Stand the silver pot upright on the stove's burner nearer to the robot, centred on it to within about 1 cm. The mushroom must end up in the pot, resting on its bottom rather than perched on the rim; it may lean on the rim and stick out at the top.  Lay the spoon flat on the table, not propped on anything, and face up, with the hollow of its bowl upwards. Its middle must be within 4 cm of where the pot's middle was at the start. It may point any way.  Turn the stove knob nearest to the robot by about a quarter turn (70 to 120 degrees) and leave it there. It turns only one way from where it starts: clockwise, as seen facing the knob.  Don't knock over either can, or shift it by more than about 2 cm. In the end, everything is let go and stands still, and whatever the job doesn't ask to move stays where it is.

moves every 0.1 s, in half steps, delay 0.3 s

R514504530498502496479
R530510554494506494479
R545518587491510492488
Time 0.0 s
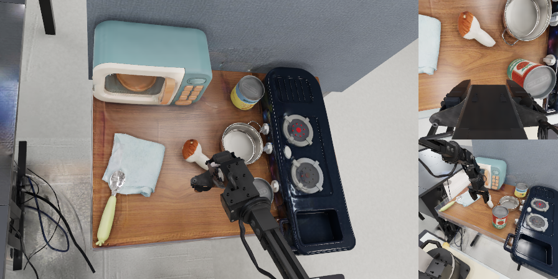C564 R551659289516598507401516499051

R554526602486514492500
R551536600486514492500
R545546587488514493500
R532550558489508495500
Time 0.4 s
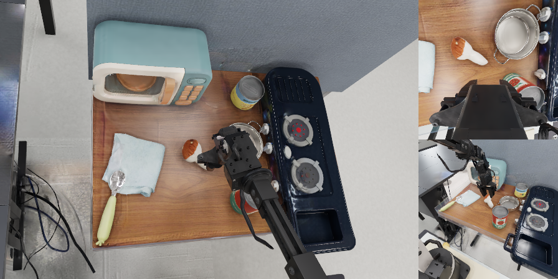C564 R556659305520598505402520503031

R523552535492504497500
R514534511494504499500
R506516501
R504504498
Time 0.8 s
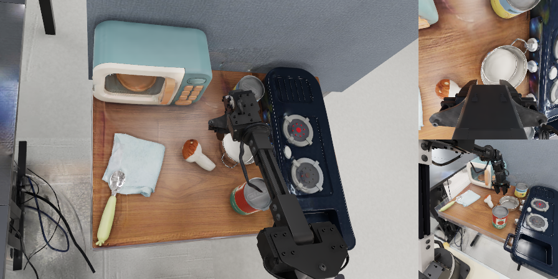C564 R562667319523597498403524508031

R504502498
R505504496
R503504495
R502504497
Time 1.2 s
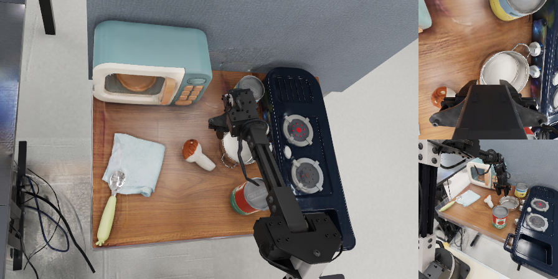C564 R563668320524597498403524508031

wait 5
R493522496
R487544494
R490548494
R492546495
R494532499
R496524500
R497514501500498500470
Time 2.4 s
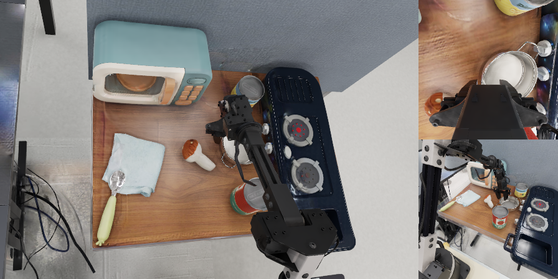C564 R563676319524597496403524509031

R496506500500498500470
R496502500500498500484
R496500500502498501493
R496500500502500501493
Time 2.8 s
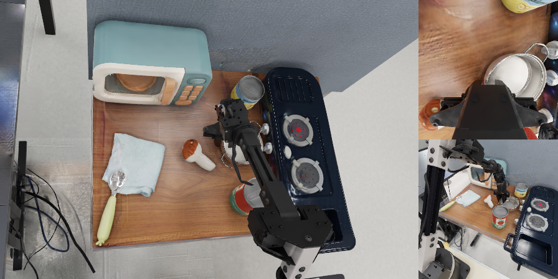C564 R563679319524597496403524509008

R497500501502500501493
R493468503
R491434506502498504493
R492418505
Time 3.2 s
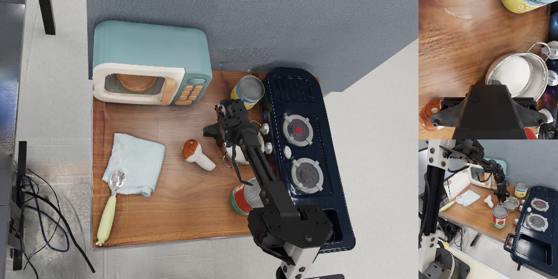C564 R563679319524597496403524509008

R492404509506498501493
R493434507506498501493
R491470506
R493490503
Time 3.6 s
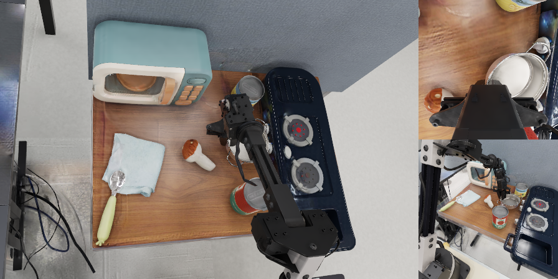C564 R563668318524597494403525508008

R493492503
R492492502
R493492503
R494494501
R499494502
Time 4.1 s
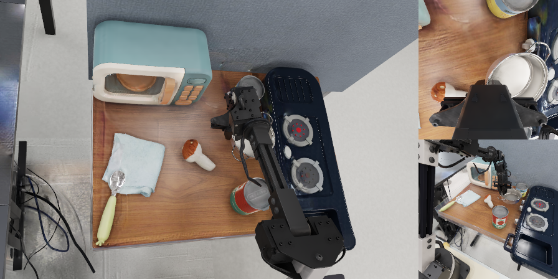C564 R563665319524597496403524508008

R499496502
hold
hold
hold
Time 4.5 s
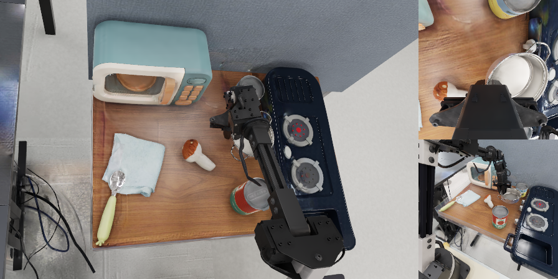C564 R562665319524597496403524508008

hold
R533494485499494497493
R563490471499486497493
R593478452501476498493
R613476443501470498493
R622480437503472499493
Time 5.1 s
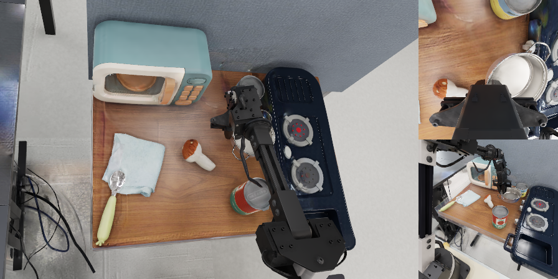C564 R564663317523597497403523499008

R618488435503472502493
R604498442503476502493
R592504451504484500493
R566520461500494500493
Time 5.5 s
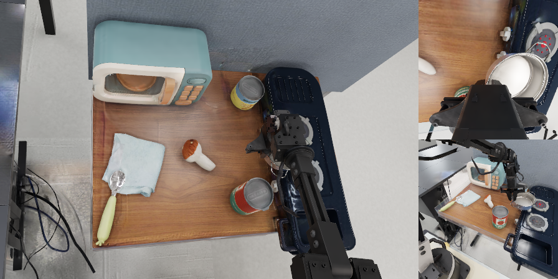C564 R585660306523597504407523473008

R549532467
R533536478497502501493
R524538484497500498493
R515532491
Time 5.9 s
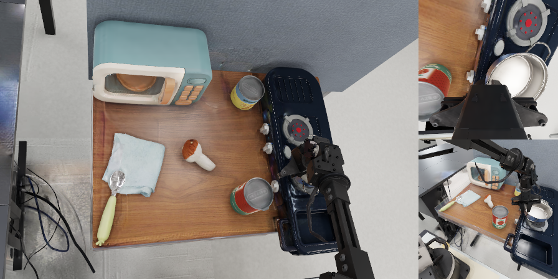C564 R598662299523597507409524465008

R509528489496504500493
R509518494498504499520
R508512495498502499520
R507508493498502499515
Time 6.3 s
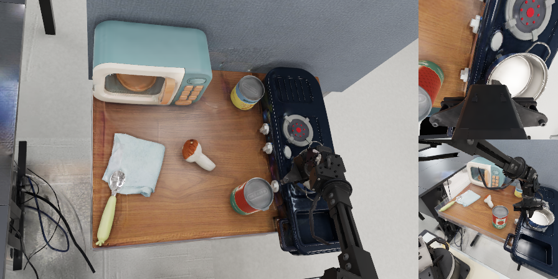C564 R600666298523597507409524465008

R506508494
R506510494
R507508493
R504508493
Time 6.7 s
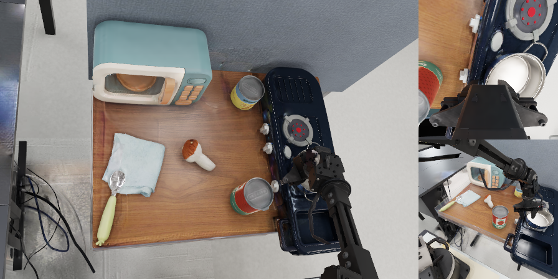C564 R600666298523597508410524465026

R502504497
hold
hold
hold
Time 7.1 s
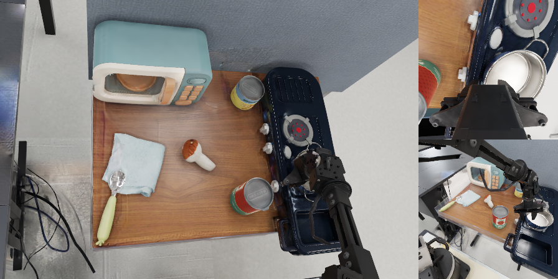C564 R601667297523597507409524466026

R488460504502496501500
R476420511502492504500
R426432520499476509500
R380456534499460513500
R346492532489448517509
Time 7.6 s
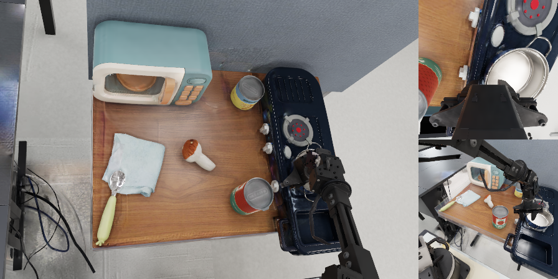C564 R600663295522598503409521465026

R341508533488446516509
R353520529488450516505
R360526524489452514500
R390530521493462512500
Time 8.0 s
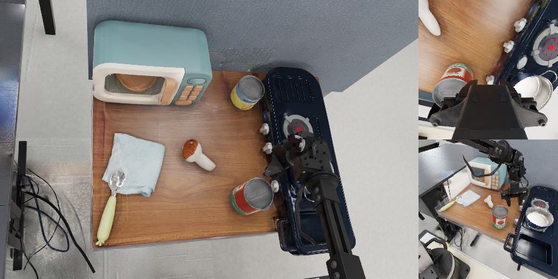C564 R577658302512599505421512441035

R416530518496470510500
R444536510496480507500
R460540503497486505500
R476526501498490503500
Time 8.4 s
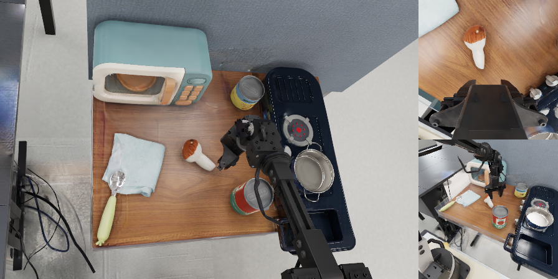C564 R556664305503600500438502422035

R486508500498494503500
R492498502
R493498500
R492498502
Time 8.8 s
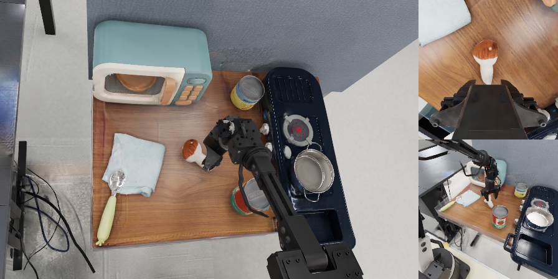C564 R552669306502600499442500418035

R493498500
R494496501
R494498501
R496498502
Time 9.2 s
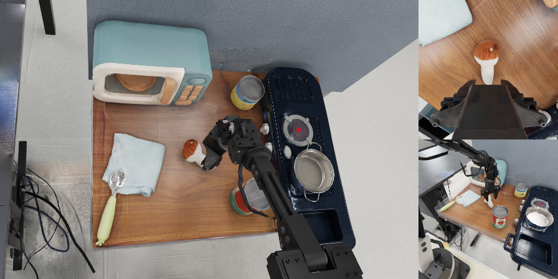C564 R552669306501600499443500418035

hold
hold
hold
R500526496
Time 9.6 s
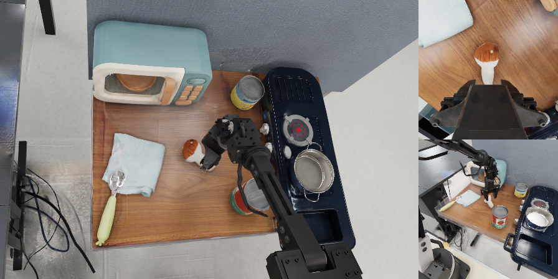C564 R551669306501600499443500418035

R500552493
R501558491
R502554489494502499500
R501538494
R503528495
R502514497500500500465
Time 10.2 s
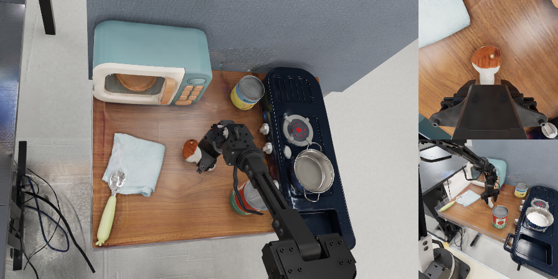C564 R551677307500600500443500418035

R503506495498500499465
R502502497500502500479
R502502497498502499485
R502504497498502499485
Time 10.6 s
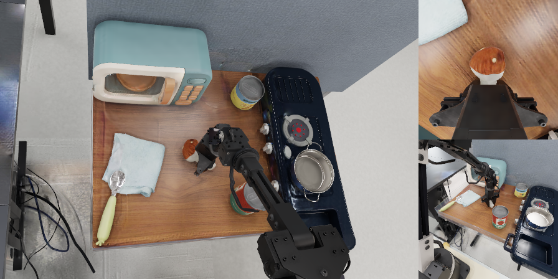C564 R551681307501600500443500418017

R502502497498500499485
R502470501500500500490
R500438507503500499490
R503420507
R502410508506502499490
R502440508506502499490
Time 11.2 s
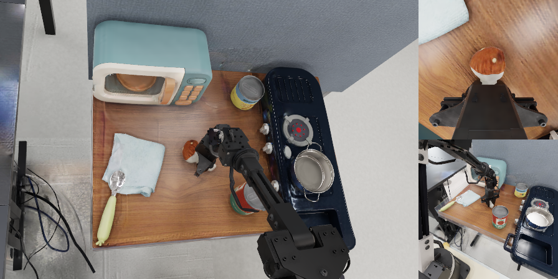C564 R551679305501600496443497418016

R500474507
R501492503
R503494502
R501494503
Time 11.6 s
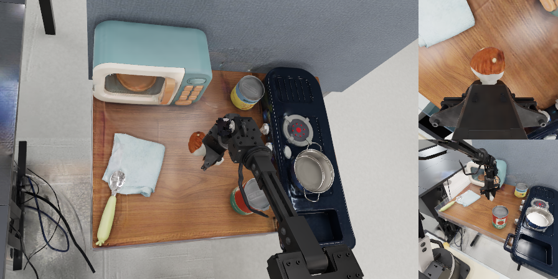C564 R551668306500600499443499418016

R503494502
R501496503
hold
hold
R524484499501528498490
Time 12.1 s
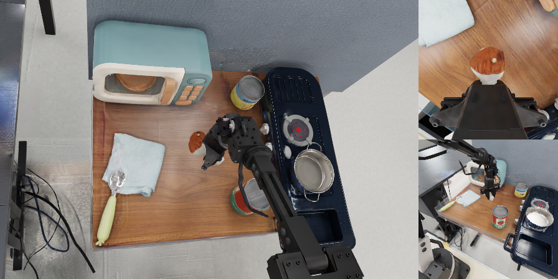C564 R551667306501600499443499418016

R549472497501556498490
R558464498502568501490
R560464498502570501490
R559466496503568499490
R557468495503566499490
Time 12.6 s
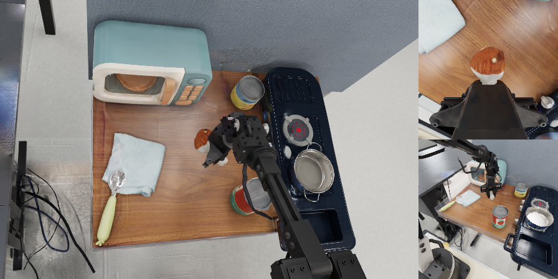C564 R556663306501600498421500438016

R559472496502568501490
R561478496502568501490
R564482495500568500490
R564484492500568500490
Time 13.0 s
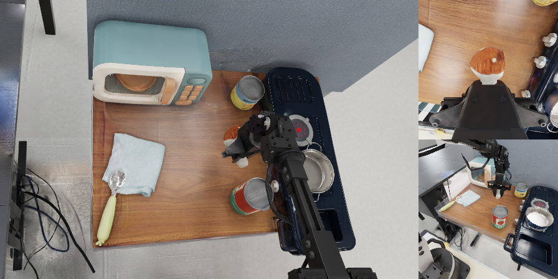C564 R566657305501600498402500482016

R565490493500568500490
R565496493500568500490
R566500492500568500490
R566504492498568499490
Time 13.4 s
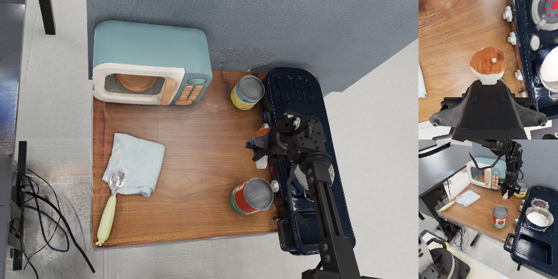C564 R577654304500600498404500530016

R566504492498568499490
R566502492500568500490
R566508489499568502490
R566508489499568502490
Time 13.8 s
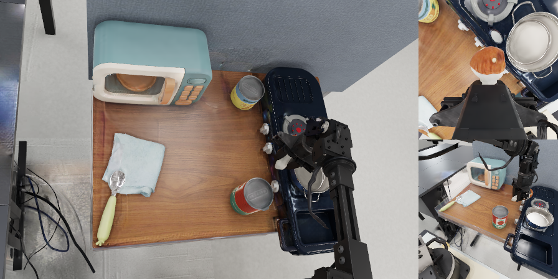C564 R588652303500600500429500571016

R564516492500562500490
R561524496503556499490
R543548491500530500490
R529568487496506502490
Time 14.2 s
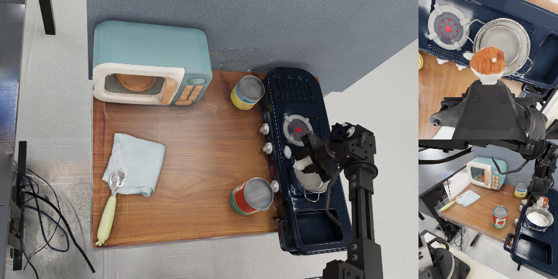C564 R600652301500600501469499595016

R516568489
R508562491
R504546493
R504534493
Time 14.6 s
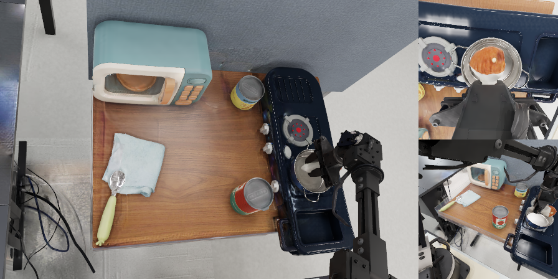C564 R606661301500600501482499598016

R504522493499500502514
R503512495499500502512
R503510495499502502509
R503510495
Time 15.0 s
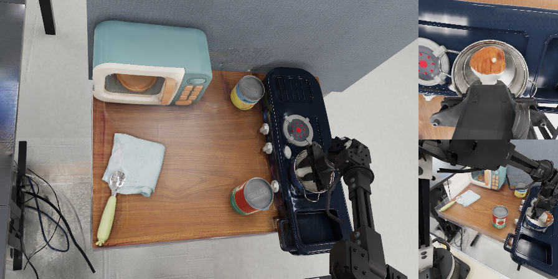C564 R606667301500600501482499598018

R503508495
R503508495
R502506497
R502504497
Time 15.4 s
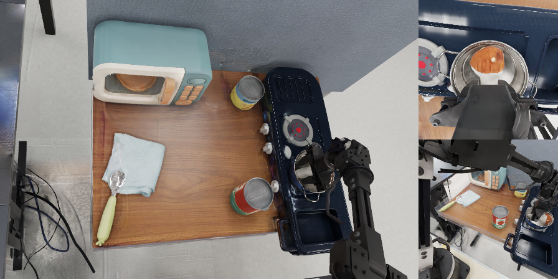C564 R607667301500600501482499598027

hold
hold
hold
hold
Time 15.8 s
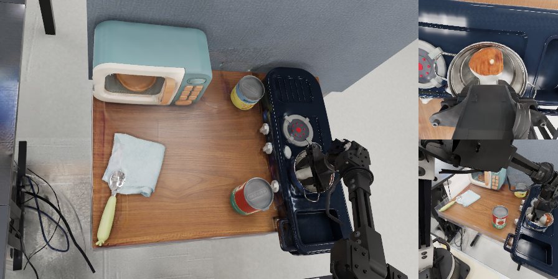C564 R607668300500600500482500598027

R500462504
R497424508501498498500
R474412507483498489500
R453412511466498479500
R423452511456496475508
R399486515454494476508
R413526507453492478505
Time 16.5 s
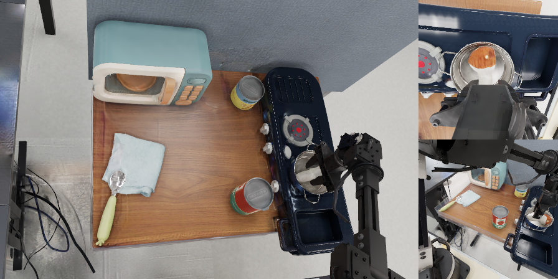C564 R605655298504599485485516598027

R437554506454492479500
R471576498451496477500
R493588496448498474500
R504578498464498482500
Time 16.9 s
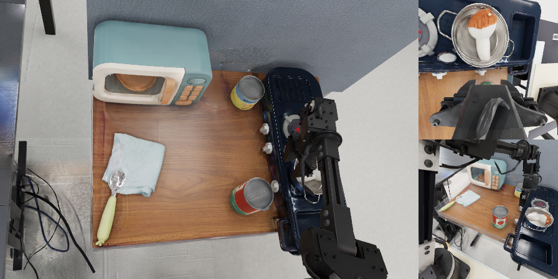C564 R590657299519587455488547587035

R506562501482498491500
R502528504493500496500
R499504506
R500496504
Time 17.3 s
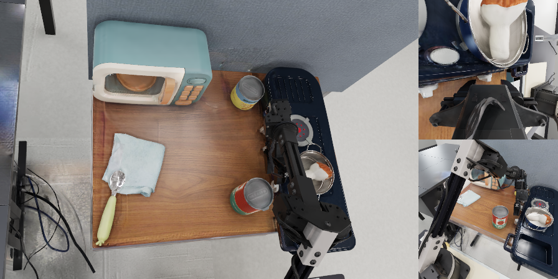C564 R590674298528569434493570571035

R500494504
R500494504
R497494505
R500496504
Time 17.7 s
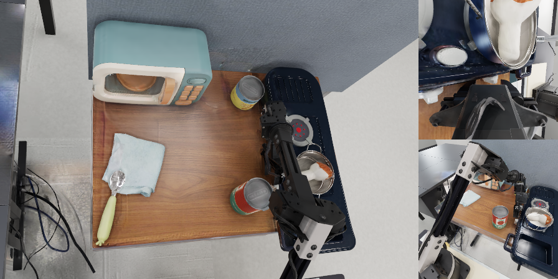C564 R590674299528569434493570571035

R501496503
hold
hold
R503512483502502501500
R507524466501504503500
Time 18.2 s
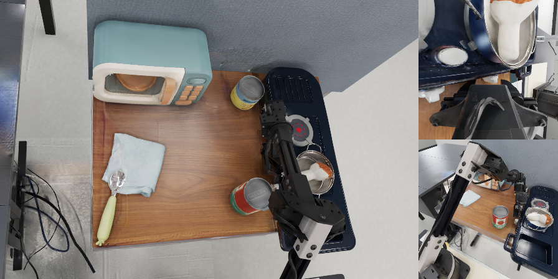C564 R590674299529570434494570571035

R504526467
R499518478
R500508488502502504465
R500504493501502503465
R501502498502500501475
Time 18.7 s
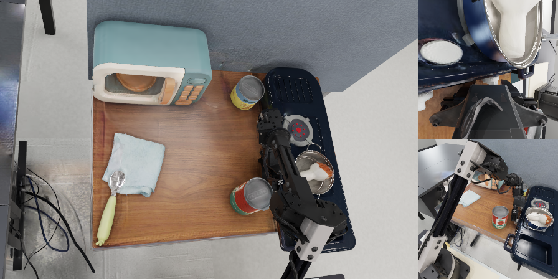C564 R590678295529569434494570571035

R501504498502502501475
R499504497502502504475
R499504497
R501504498
hold
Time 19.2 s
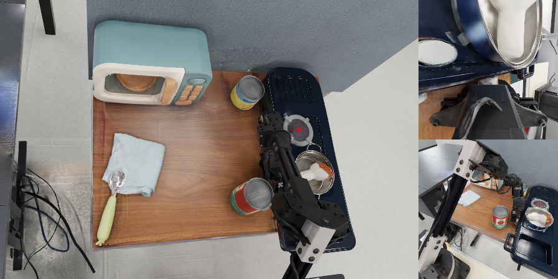C564 R590678294529569434494570571027

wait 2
R500502500513500501490
R499502502524500503490
R499498502540500504490
R501498503551500506490
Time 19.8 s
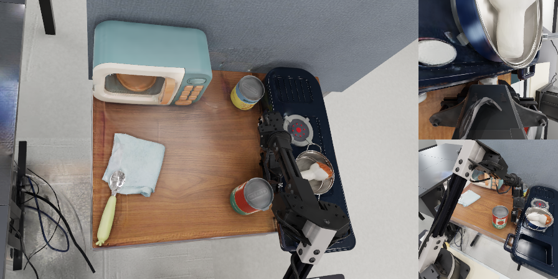C564 R590678294528572437494567574027

R501496503561500507490
R501498503563500509490
R501496503563500509490
R500496504563500509490
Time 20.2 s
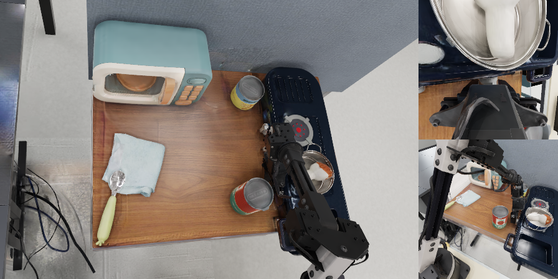C564 R590678294524590464491538592027

R501496503563500513490
R502496501562500515490
R502498497550498510490
R502500497541498509490
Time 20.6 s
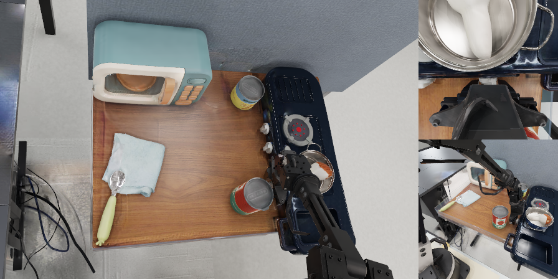C564 R590677295516598509491492599027

R501500498529498506490
R502500497520500503490
R499500497512498503490
R499500497511498502490
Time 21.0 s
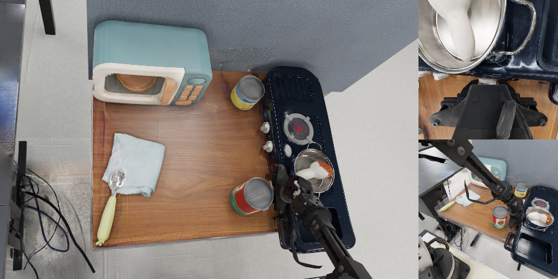C564 R590677295508591540492460591027

R498500499509496501490
R498502499508498503490
R497502498508498503490
R498500499506498501490
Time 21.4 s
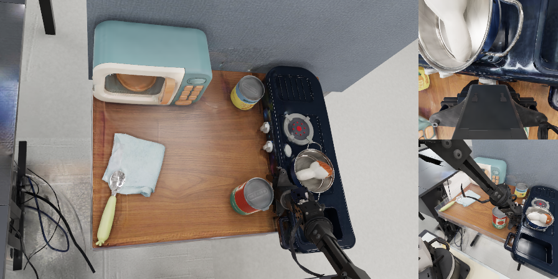C564 R590677295507587549492451587027

R497500501509496501490
R497500501511496502490
R497500501513498501490
R499500502516498501490
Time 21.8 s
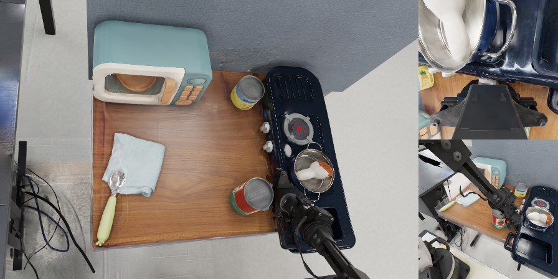C564 R590677295506584554492446584027

R499500502520498503490
R499500502521498504490
R500500500513498501514
R498502499504498500510
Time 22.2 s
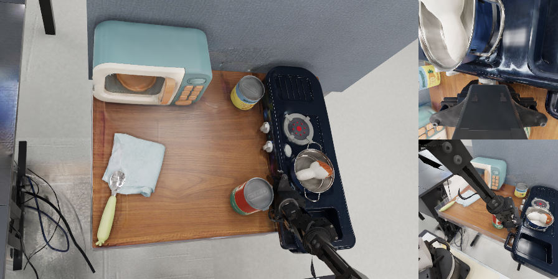C564 R590677295505578563493438578027

R498500499501498498507
hold
R496500502
R496500502
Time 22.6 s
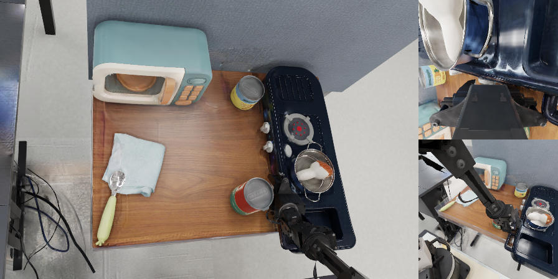C564 R591677295505574567493434574036

hold
hold
hold
hold
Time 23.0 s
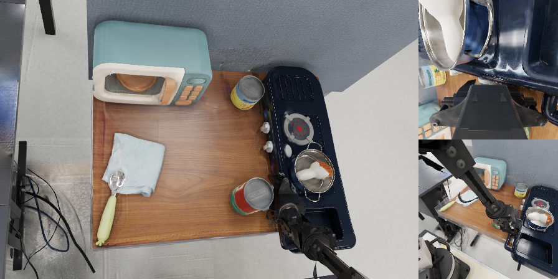C564 R591677295505574567493433574036

R502488485500502500500
R506476468500506500500
R505442465503506495500
R510410476510506487500
R495380490523496479500
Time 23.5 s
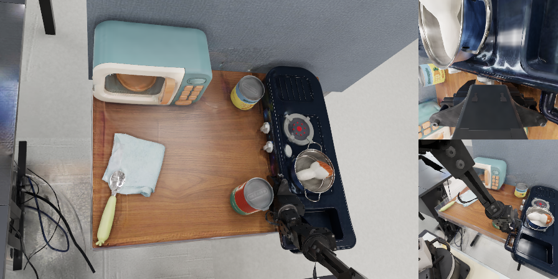C564 R590677292504575567493434575036

R475366499531488477500
R428406495521470482500
R387452489507456485500
R360488483494442491500
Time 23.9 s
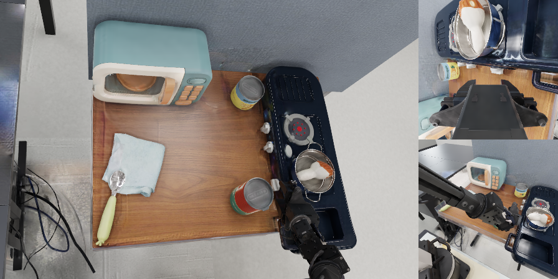C564 R590657288511567574488427568036

R352500484489434495500
R352500488485432493500
R354502489484430492500
R351504485481426488495
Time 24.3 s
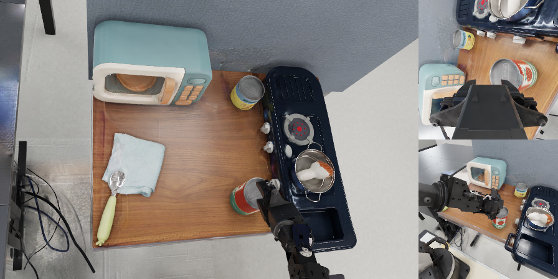C564 R567653285491569572462431561036

R354504485481430486495
R353514479476430482500
R354518477473432479500
R367530479471442475500
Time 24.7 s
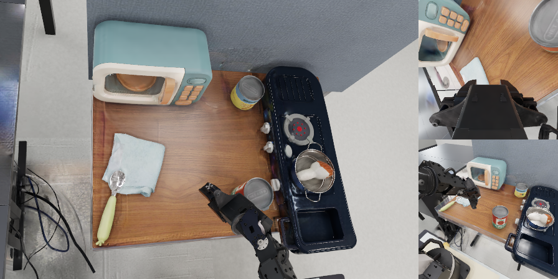C564 R540654282467579551433442547031

R379536479472448473500
R407544480474460474500
R428548483477470476500
R454550488484482481500
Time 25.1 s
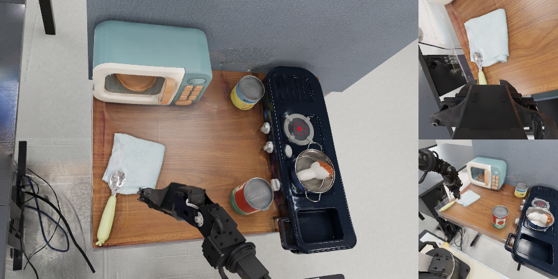C564 R515659279467592520411462525031

R468548492490488486500
R482528496494494494500
R489510498
R493498500
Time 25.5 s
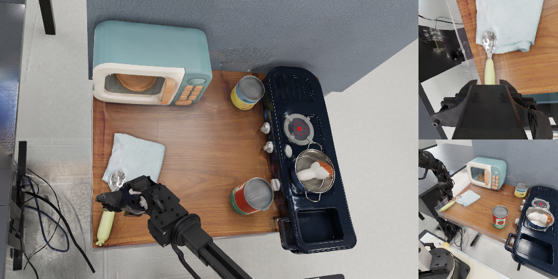C564 R505668277477597503404477516031

R494496501
R494496501
R494496501
R496496500
R497498501
hold
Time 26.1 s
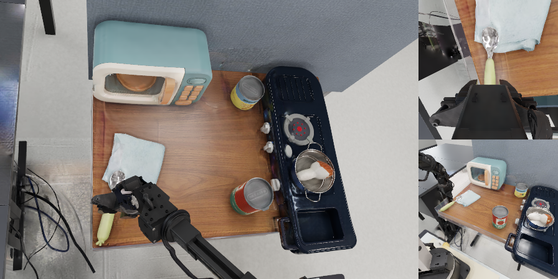C564 R504670277478597502404478516031

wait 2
R498526496
R497552493
R500556493
R503550492
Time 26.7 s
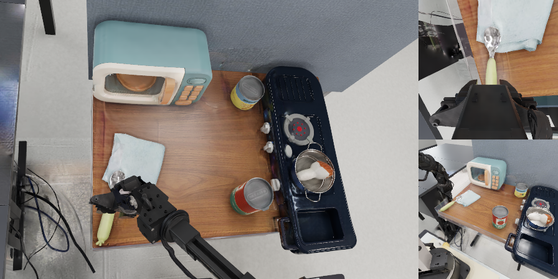C564 R504670277478597502404477515031

R500534496
R502526497
R502516497499498502469
R502510497499500502470
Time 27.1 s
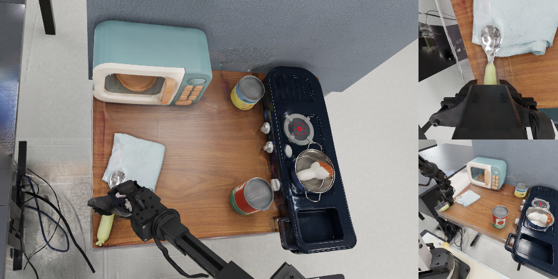C564 R503679277478597503404478515031

R502506497498500499480
R504504498498500499480
R505506496498500499480
R507480507500504500490
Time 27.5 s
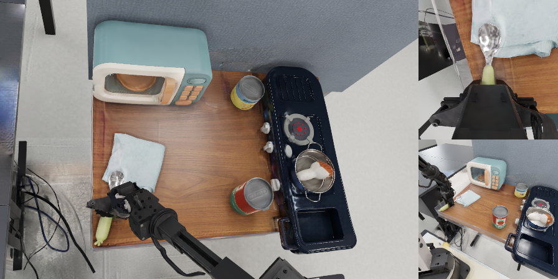C564 R502680277477597503404477514022

R513454517502506501490
R513442517
R510438514
R505460510
R501480510
R502492508
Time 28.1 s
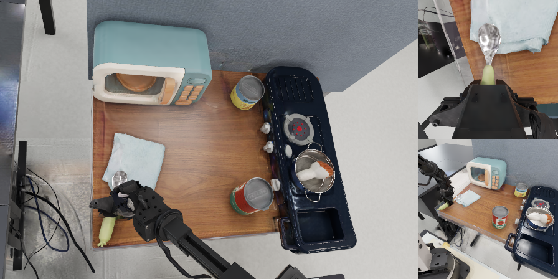C564 R504674276478598500403479515022

R502492508
R503494507
R501494506
R501496503
hold
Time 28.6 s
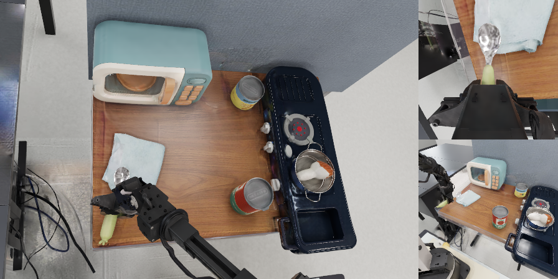C564 R504672277478597502404478515022

hold
hold
hold
R527500517500496496490
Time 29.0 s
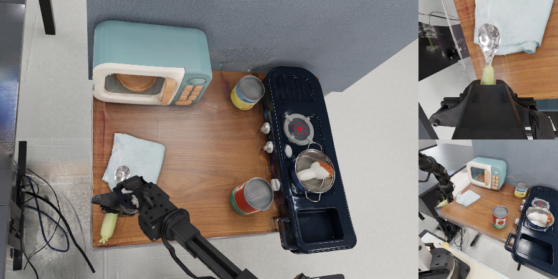C564 R504671278477597502404477515022

R553498533500494493490
R586498556500496493490
R608500569498498492490
R621500575496500491490
R622500576498502492490
R623504572498502492490
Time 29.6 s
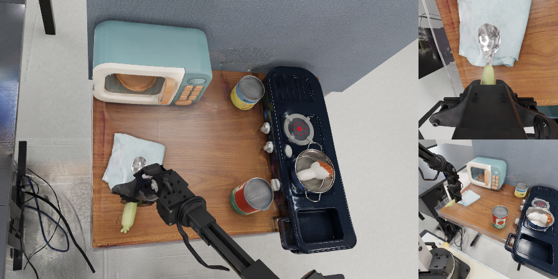C564 R518670286483598501402483510022

R625510568496500491490
R627514565496500491490
R627518560496500491490
R615522553497502493490
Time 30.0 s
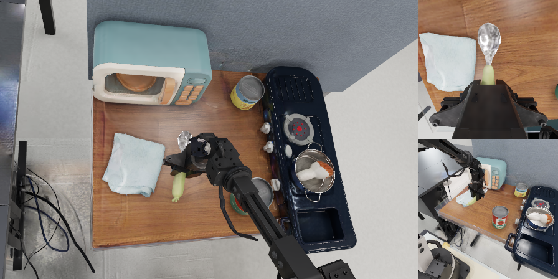C564 R542669301489599501401489508022

R604524546498502496490
R578532534499500497490
R558538529
R532542517500500500490
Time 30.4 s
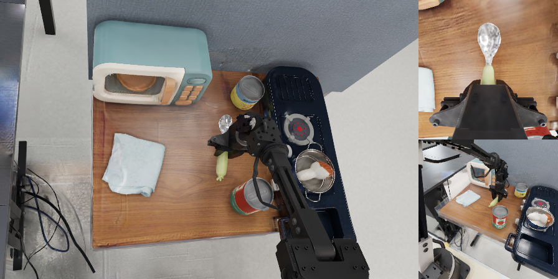C564 R564671313494600501400494507022

R517546511
R507538504
R503530502499500502490
R502516501501500503518
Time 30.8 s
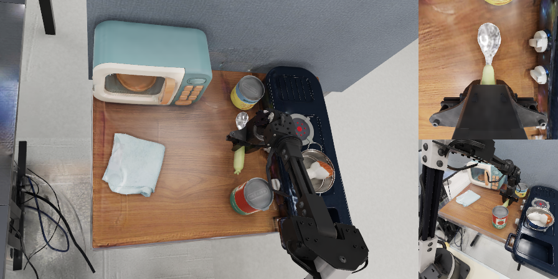C564 R572677316495600500400495508022

R498510499499500502518
R499508502500498500515
R497508501
R497506501
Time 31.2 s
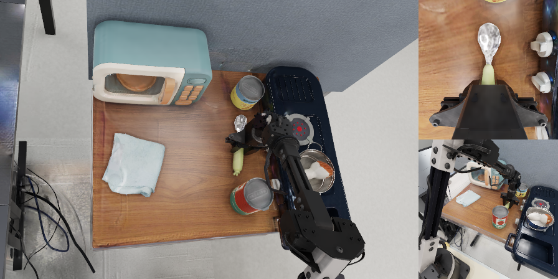C564 R573680316495600500400495508036

R497506501
R498506499
R498504499
hold
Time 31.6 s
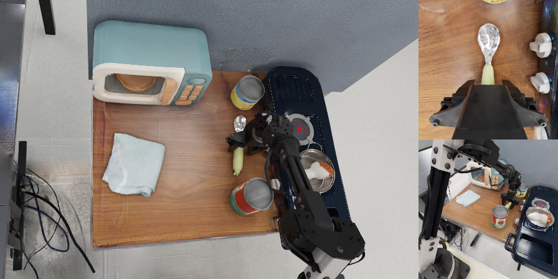C564 R573680316495600500400495508038

hold
hold
R498466499500502500514
R497430498500502500514
R459410475497500501508
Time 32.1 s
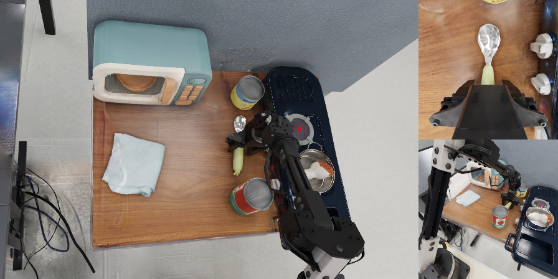C564 R573681317495600500400495508038

R424396460500498500500
R407410452
R401434450
R440464467
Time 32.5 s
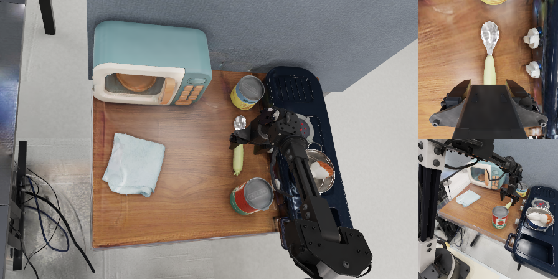C564 R569667313494600499401495511051

R476484485
R494494494
R499498497
R499496497
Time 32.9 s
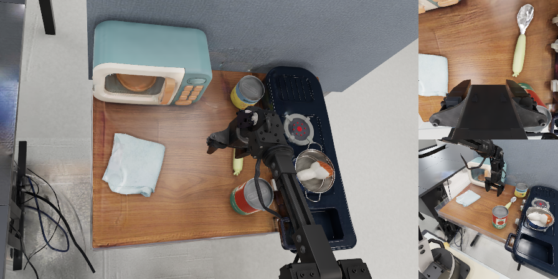C564 R555659307495600499400495506051

R500496496
hold
hold
hold
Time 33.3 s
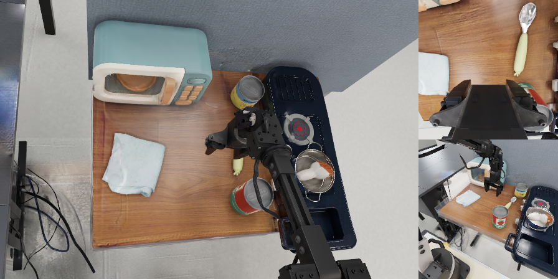C564 R555659307495600499400495506051

hold
hold
hold
hold
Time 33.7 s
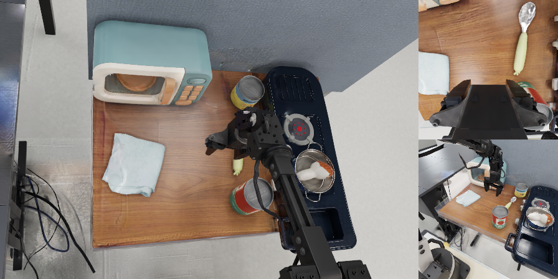C564 R555659307495600499400495507051

hold
hold
hold
hold
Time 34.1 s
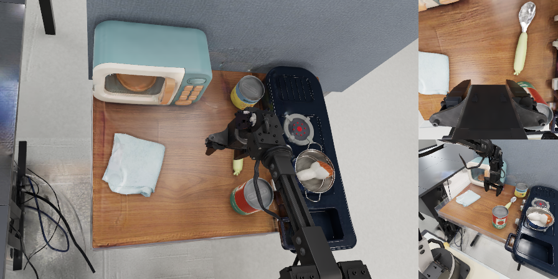C564 R555659307495600499400495507051

hold
hold
hold
hold
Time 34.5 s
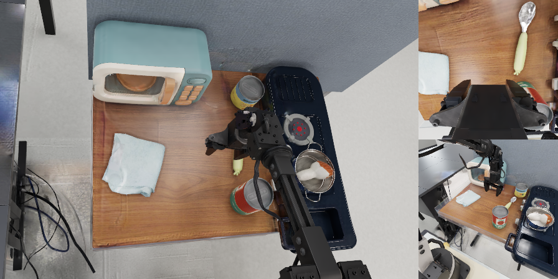C564 R555659307495600499400495507051

done
